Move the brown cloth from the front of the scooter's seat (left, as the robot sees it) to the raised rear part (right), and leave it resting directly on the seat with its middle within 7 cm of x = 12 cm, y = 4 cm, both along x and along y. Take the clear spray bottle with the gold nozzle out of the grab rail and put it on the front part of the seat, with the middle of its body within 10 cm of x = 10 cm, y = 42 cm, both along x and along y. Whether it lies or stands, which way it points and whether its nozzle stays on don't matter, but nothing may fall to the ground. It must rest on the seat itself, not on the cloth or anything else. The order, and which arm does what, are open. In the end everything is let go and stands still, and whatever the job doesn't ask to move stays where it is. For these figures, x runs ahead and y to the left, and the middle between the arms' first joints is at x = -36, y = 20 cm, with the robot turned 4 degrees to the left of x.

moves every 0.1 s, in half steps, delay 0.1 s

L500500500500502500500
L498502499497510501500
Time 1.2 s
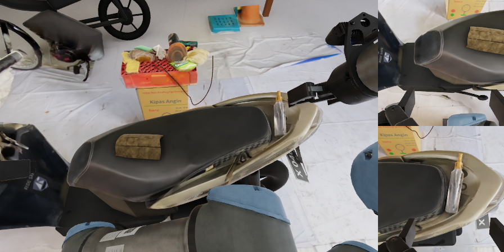C554 R567592333497589546600500508088 L416590291499587549600498506088

L494504499495520502500
L490508502490530502500
L486514506488538503500
L483520516487548505500
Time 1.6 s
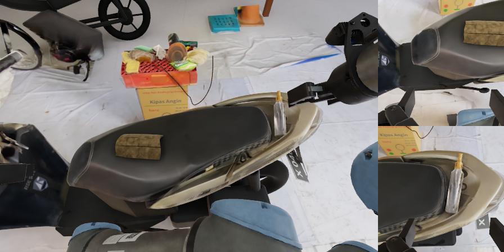C554 R567592333497589546600500508088 L415591291504589545600499493088

L482526527485554508500
L484534543484560510500
L489544559483566512500
L499554575483570512500
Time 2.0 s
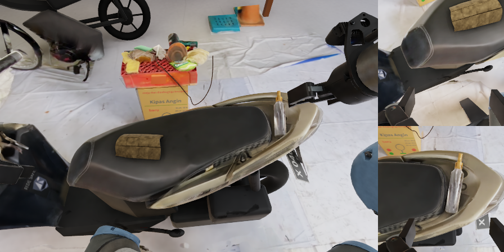C554 R567592333497589546600500508088 L412597297513593533591502459088

L514564591482572514500
L530570603484572515500
L546578611486572515500
L565582614489570517500
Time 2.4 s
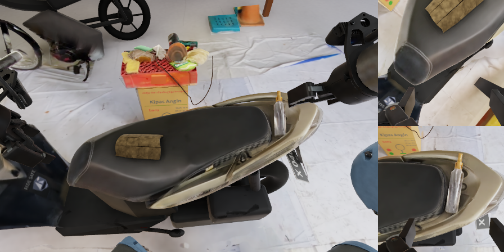C554 R567592333497589546600500508088 L416610316516598514559502419088

L585588610491568518500
L600588602491566518500
L609588588492560516500
L608582575495554515500
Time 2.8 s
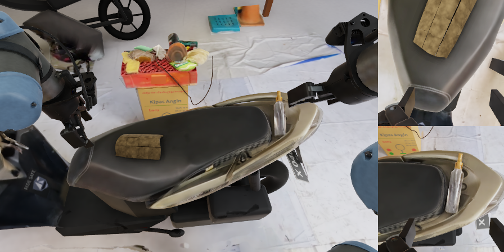C554 R567592333497589546600500508088 L431624333509599504525502403088

L602572560498546514500
L590562544497538512500
L570546529498528508500
L542526518500518504500
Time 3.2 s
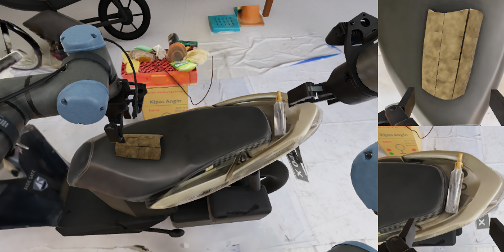C554 R567592333497589546600500508088 L450638344501600500495500400088

L518512509501508503500
L504506502
hold
hold
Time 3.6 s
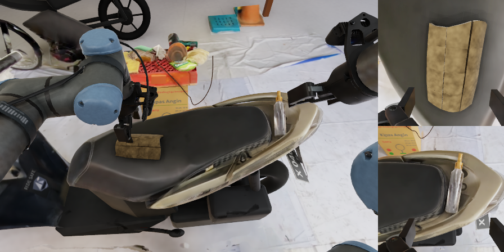C554 R567592333497589546600500508088 L453639345500600500491500400088

hold
R500504504496500500500
R499518515482498500500
R500538533466496501500
R504558551453496506500
R512574562446498511500
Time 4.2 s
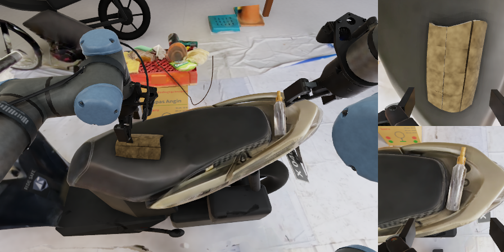C554 R567598338495595530599502510088 L453640345500600500491500400088

R522584569442500519500
R530588568444502524500
R534582563451506527500
R533568551461508526500
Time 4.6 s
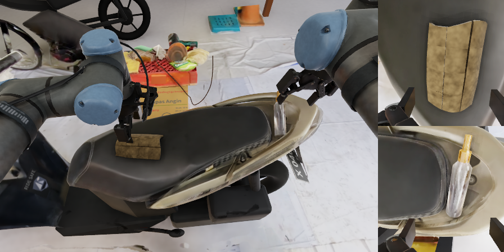C554 R571613350481598495598519505088 L453640345500600500491500400088

R524546534476506517500
R513522515489502508500
R503506504
R502498501
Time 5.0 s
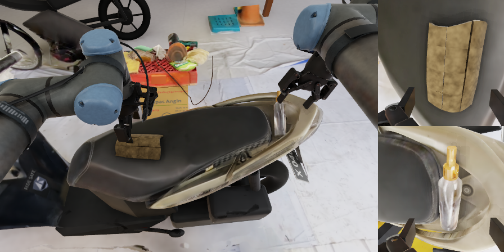C554 R574619354474595485596527500088 L453640345500600500491500400088

hold
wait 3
R498506499500500500464 L501508498500502500500
R496514500498500499464 L502518496500504500500
R494520499497498501464 L504524497500506500500
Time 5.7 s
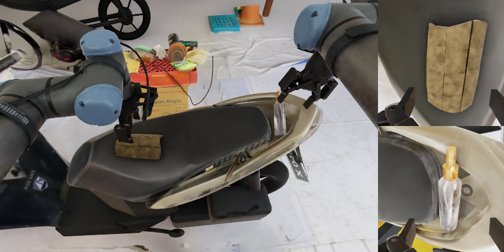C554 R574620354474595485596527500071 L453641345500600500490500400088

R494520499497498501480 L504526497500506500500
R495522497 L504526497500506500500
R495522497498500499500 L504526495500506500500
R493522497 L504524497500506500500
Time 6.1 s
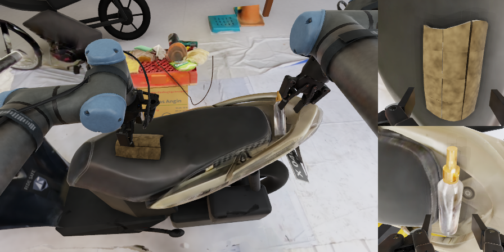C554 R573623354473595484596527501051 L453645344500600500487500401088

R493520497 L504526497500506500500
R494520495 L501526498
R494520495 L501526498
R494518495 L501526498
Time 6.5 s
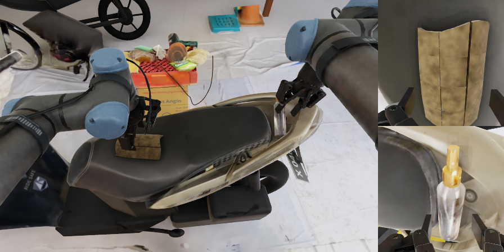C554 R572627353474595483596527500051 L454650344500600500484500401088

R493518497 L501526498
R495516497 L503526499
R495514497 L500526500
R495510496 L500524500
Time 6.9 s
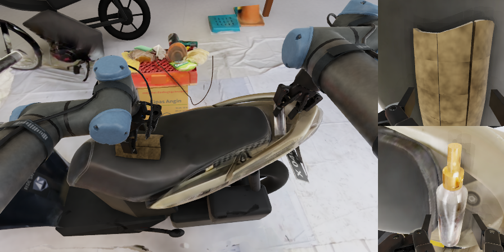C554 R572630353474595483596527500051 L454655344500600500484500401088

R495508497 L500522500
R496504498 L500512500
L500506500
hold
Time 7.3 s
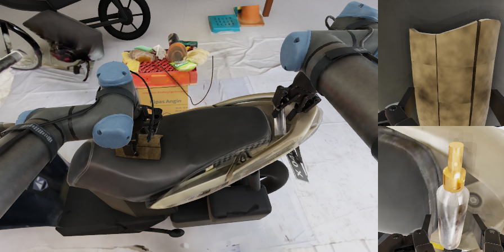C554 R571631353474595483596527500051 L454658344500600500484500401088

hold
R500502500497500501460 L500498500500502500460
R500500500497500501460 L500498500500502500460
R500500500500500500460 L500498500500502500460
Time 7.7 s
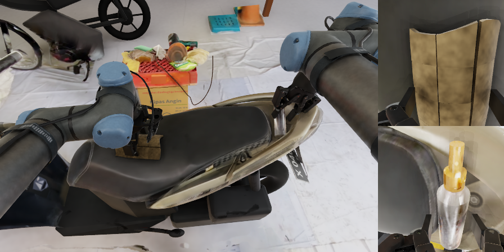C554 R571631353473595482596527500035 L454658343500600500483500401072

R500498500500500500466 L500498500500500500460
R500500500500500500468 L501500503500500500460
R500500500500500500468 L501500503500500500460
R500500500500500500468 L500498500500500500460
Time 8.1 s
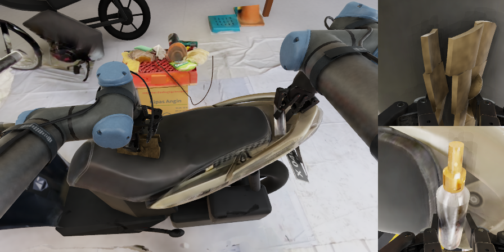C554 R571631352473595482596527500033 L454658343500600500483500401038

L499496497501500498467
L498498499501500498472
L499496497501500498472
R500492504 L500492500500500500473
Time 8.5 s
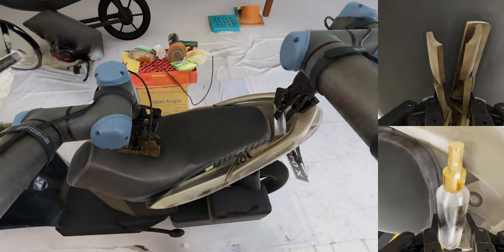C554 R571631352473595482596527500033 L454657343500600500483500401027

R500484509 L500482500
R500476513 L500474500
R500474513 L499470502
R500474513 L499472502
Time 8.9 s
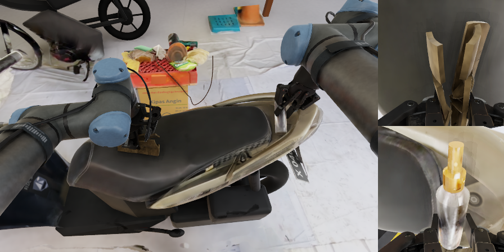C554 R571627354473595482596527500033 L454654342500600500483500401027

R501474512 L499470502
R501474512 L500472500
R502472510 L499470502
R505472509 L499472502
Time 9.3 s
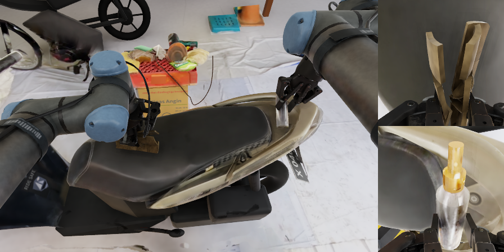C554 R571622356473595482596527500033 L454649342500600500483500401027

R505474507 L499470502
R510474507 L500472500
R513476506 L500470500
R520478505 L499470502
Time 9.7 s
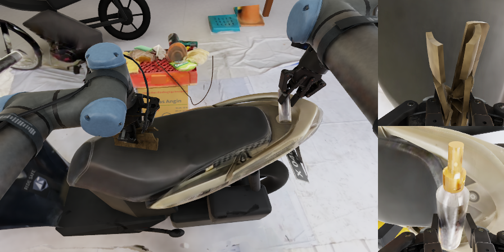C554 R572618358473595482596527500033 L454645343500600500483500401027

R522480504 L499470502
R523480502 L499472502
R523480502 L500472500
R520478501 L500470500
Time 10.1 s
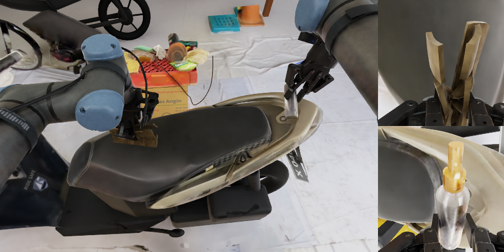C554 R576614358473595482596527500033 L454640343500600500483500401027

R515476501 L500470500
R509474500 L499470502
R506472501 L499470502
R504482502 L500480500
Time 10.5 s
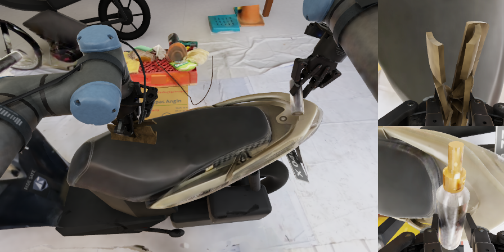C554 R578609358473595482596527500033 L454635343500600500483500401027

R502492501 L500490500
hold
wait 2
L514492509
L555478529
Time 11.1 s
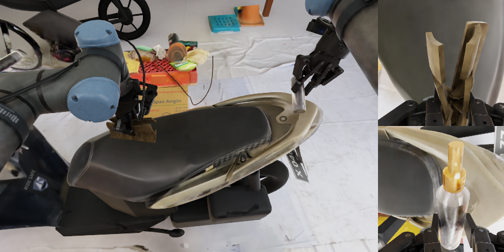C554 R578608358473595482596527500033 L454634343500600500483500401027

L613460555500498500490
L675446569498496499490
L724442566498494499490
L760444546
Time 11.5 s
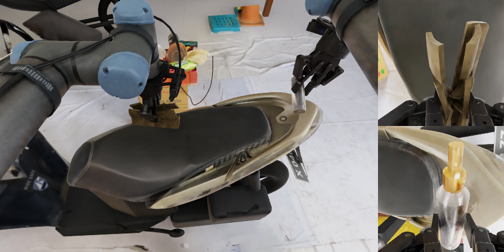C554 R578608358473595482596527500033 L476626352500600500485500401027

L770452520500496500490
L755464492500496500490
L707476476
L636488477
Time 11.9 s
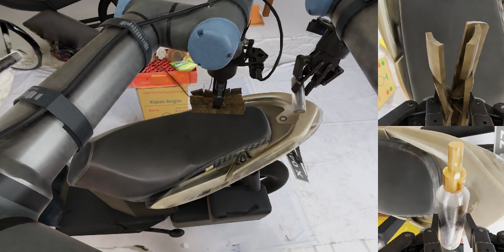C554 R578608358473595482596527500033 L523618355500600500487500401027

L559496488
L512500497
hold
hold
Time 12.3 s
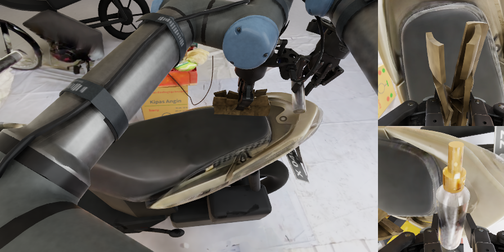C554 R578608358473595482596527500033 L536617353500600500488500401027

hold
R504494500497512501490 L500510500
R509488500493524501490 L500520500
R513482500491532500490 L500528500
R513482500489532499490 L500530500
R513480500489534499490 L500530500
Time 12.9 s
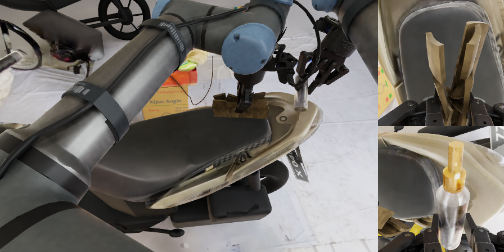C554 R580605358471594482595526483033 L536621353500600500488500401027

R513480502488536501490 L500530500
R513480502488534501490 L500528500
R513482502488534501490 L502528501
R513482500489534499490 L502526501
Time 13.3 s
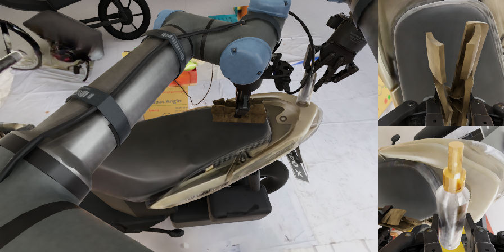C554 R582602359466593482589525461033 L536626353500600500488500401027

R513482500491534500490 L502528501
R513480500491534500490 L500518500
R513480502488534501490 L500508500
R513482502488534501490 L500502500500498500540
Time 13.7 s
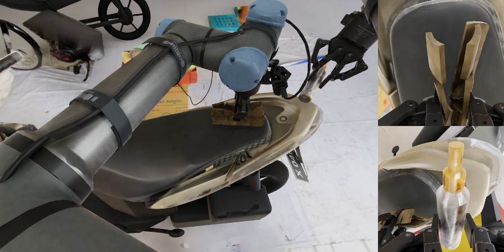C554 R585599359463592484579522443033 L536629353500600500488500401027

R513482502489534499490 L500502500500498500540
R513482500489534499490 L500502500500498500540
R513480500489536499490 L502500501500500500540
R513480500490534502490 L502500501500500500540
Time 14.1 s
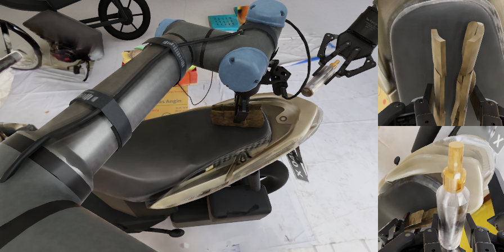C554 R587595359460590486563516424033 L536629353500600500489500401060

R511480501490534502490 L500500500500500500528
R508476502491534500490 L500500500500500500516
R506480501489532499490
R504486500494522499490
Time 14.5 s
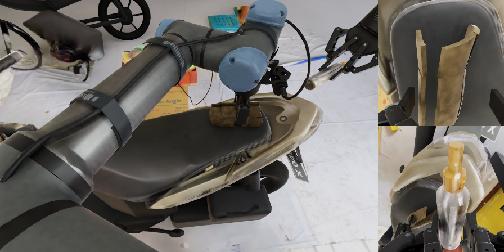C554 R589591359457590489545511411033 L536629353500600500489500401088

R503482499493522501490 L500490500
R500482500491528500490 L500480500
R500474500488534501490 L500470500
R497476501489534499490 L500468500
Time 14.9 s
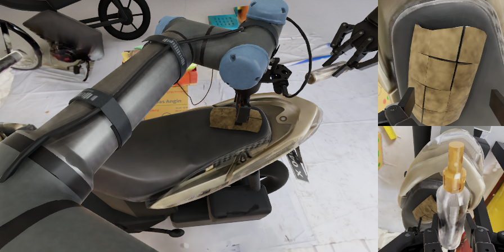C554 R590589359455589491532507405033 L536628353500600500489500401088

R498474499491534500490 L500466500
R498476499491534500490 L500466500
R500482500495522502490 L500478500
R500492500497510501490 L500490500
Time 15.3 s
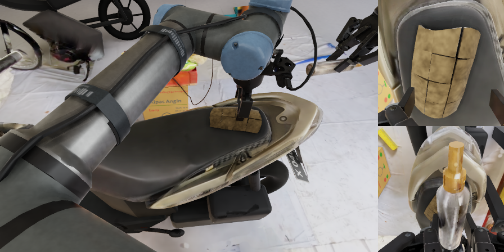C554 R590584359454589496509500400033 L536622353500600500489500401088

hold
hold
hold
L488494503
L453486515500496500500
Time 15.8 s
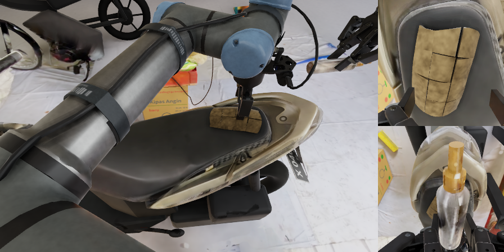C554 R590584359454589496509500400033 L536622353500600500489500401088

L399474529500490500500
L347464537499484502500
L304454534500480500500
L270450525500476500500
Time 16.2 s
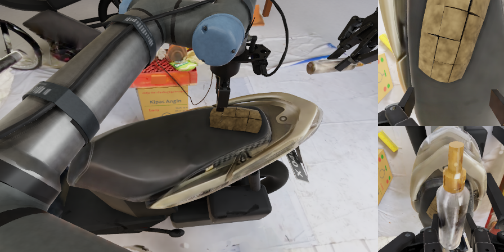C554 R590584359454589496509500400033 L511615359500600500497500400088

L246446506500472500500
L234446480500470500500
L234448453500470500500
L244454427500468500500
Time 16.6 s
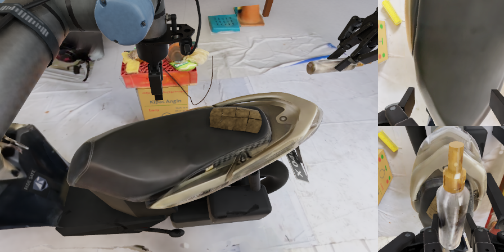C554 R590584359454589496509500400033 L470606358500600500513500401088

L264460408498468499500
L288468391498470499500
L319474383500472500500
L353482382500474500500
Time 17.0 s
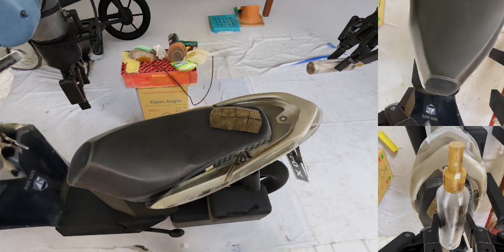C554 R590584359454589496509500400033 L423599339500600500534500406088

L384486391500476500500
L412492406498482499500
L439494428500486500500
L466498455500492500500
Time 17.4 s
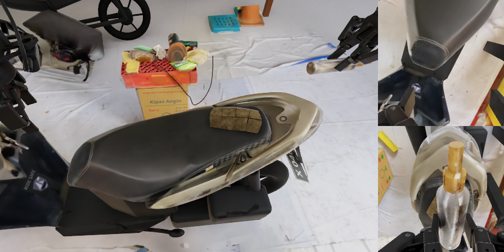C554 R590584359454589496509500400033 L405596321500600500546500411088

L487500480
L498502495
hold
hold
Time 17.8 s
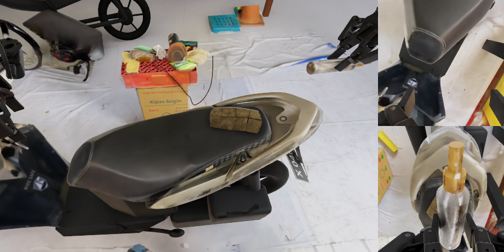C554 R589584359454589496509500400033 L403596319500600500547500412088

hold
R492504507
R469516523498500499490
R435534546
R397556566495500496490
R360572579495500496490
R323586581494500495490
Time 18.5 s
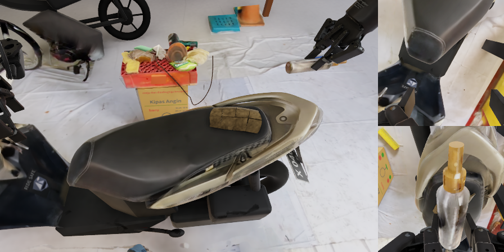C554 R576590368455589495509499400033 L403596319500600500547500412088

R291596574493500497490
R261604558492500498490
R240610532492500498490
R225614503494502499490
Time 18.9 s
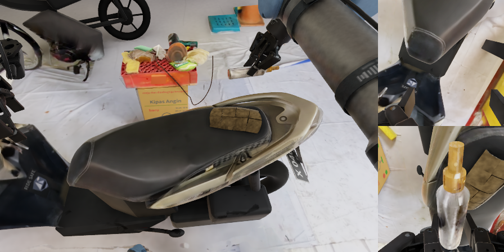C554 R537608380457590491509495401033 L403596319500600500547500412088

R221612472493502501490
R226610443491502500490
R240604417490500502490
R265596398490500502490
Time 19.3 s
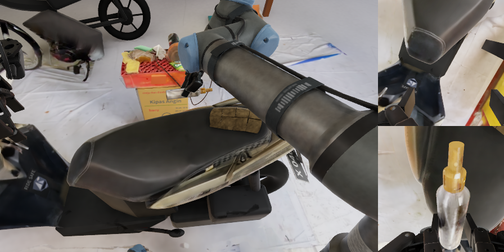C554 R480630372456589487508489401033 L403596319500600500547500412088

R295586386490500502490
R329574384491500500490
R366560395493500501490
R405544416
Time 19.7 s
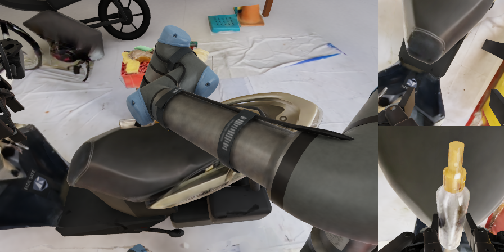C554 R450642354455588483508485402033 L403596319500600500547500412088

R443528448496500500490
R476514477
R493506497
R497500501
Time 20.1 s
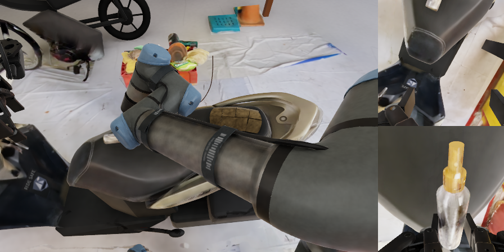C554 R440647345455587481508482402033 L403596319500600500547500412088

R499502502
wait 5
R500506500
R500514500
R500520500
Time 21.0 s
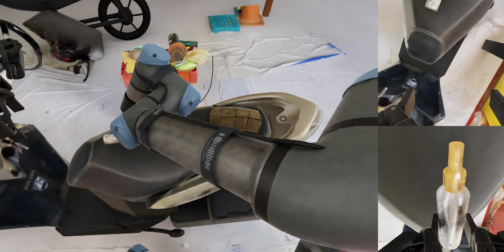C554 R440647345455587481508482402033 L403596319500600500547500412088

R501522498
R501520498
R501518498499500502490
R500518500
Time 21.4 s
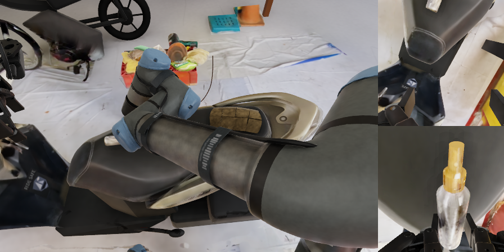C554 R440651345455587481508482402033 L403596319500600500547500412088

R501516498
R500514500
R501512498
R500510500
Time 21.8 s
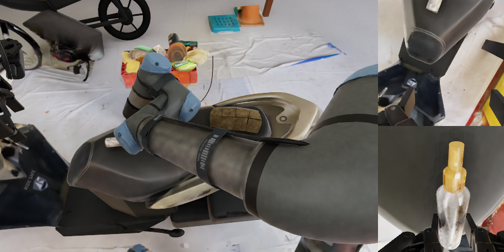C554 R439653345454587480508482402033 L403596319500600500547500412088

R503508499
R503506499
R503504499
R501502498500500500514
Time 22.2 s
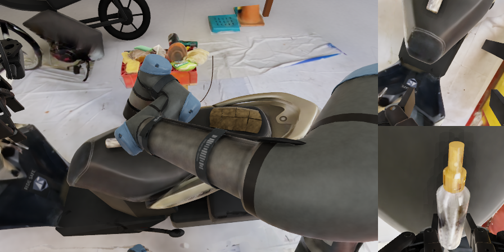C554 R439654345454587480508482402033 L403596319500600500547500412088

R501502498500500500511
R501502498500500500511
R500500500500500500506
hold
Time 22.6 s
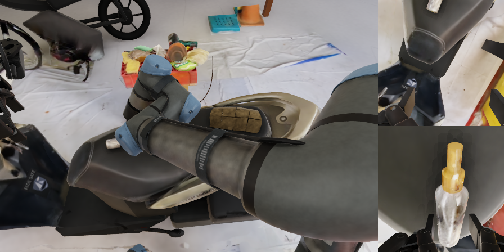C554 R440654345454587480508482402044 L403596319500600500547500412088

hold
R500500500500500500517
R500500500500500500517
R500490500500500500525
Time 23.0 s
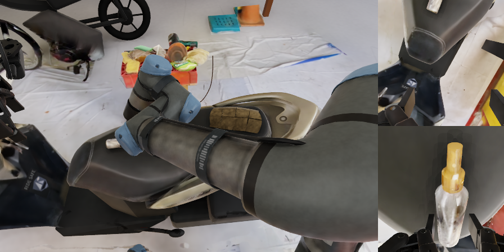C554 R440654345454587480508482402050 L403596319500600500547500412088

R500482500500500500513
R500472500500500500518
R499470502502500501510
R499468502502500501519
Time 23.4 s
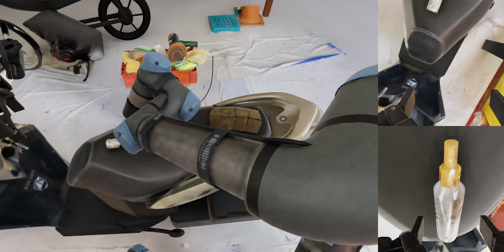C554 R440651345454587480508482402078 L403596319500600500547500412088

R499468502502500501510
R498478499500500500509
R498488499
hold
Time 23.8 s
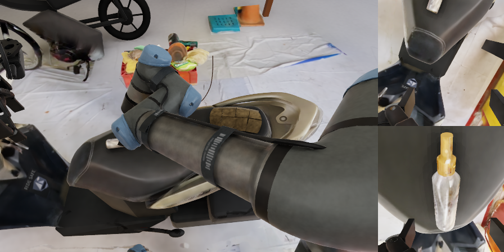C554 R440647345454587480508482402088 L403596319500600500547500412088

hold
hold
R506464501
R526388497
R547322490
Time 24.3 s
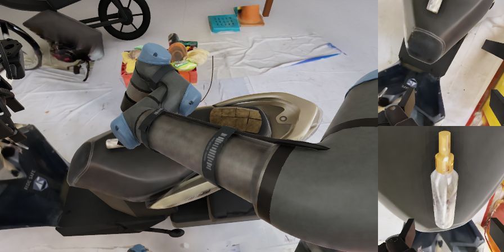C554 R441641345455587480508482402088 L403596319500600500547500412088

R550332484
R529412490
R509476495
hold
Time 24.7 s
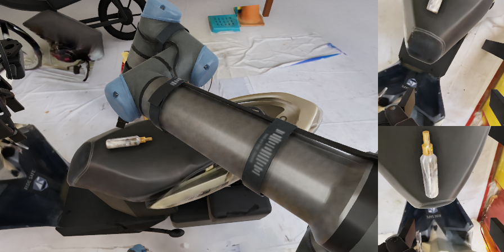C554 R447619343454587481508482402088 L403596319500600500547500412088

hold
hold
hold
hold
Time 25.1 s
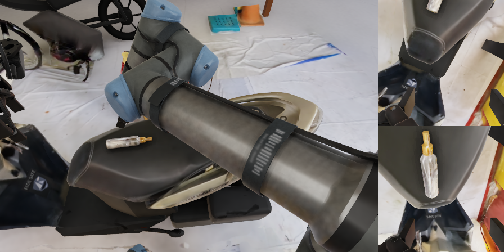C554 R447619343454587481508482402088 L403596319500600500547500412088

hold
hold
hold
hold
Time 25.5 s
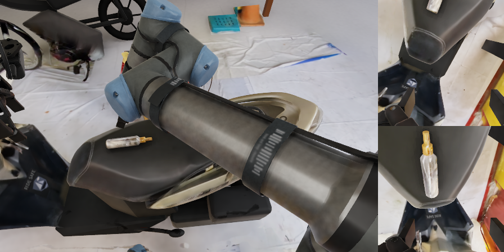C554 R447619343454587481508482402088 L403596319500600500547500412088

hold
hold
hold
hold
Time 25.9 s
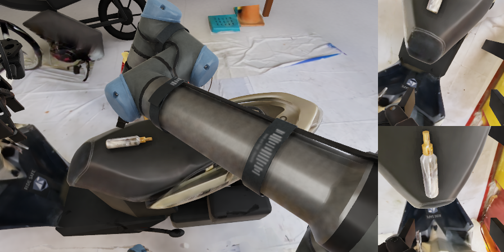C554 R447619343454587481508482402088 L403596319500600500547500412088

done
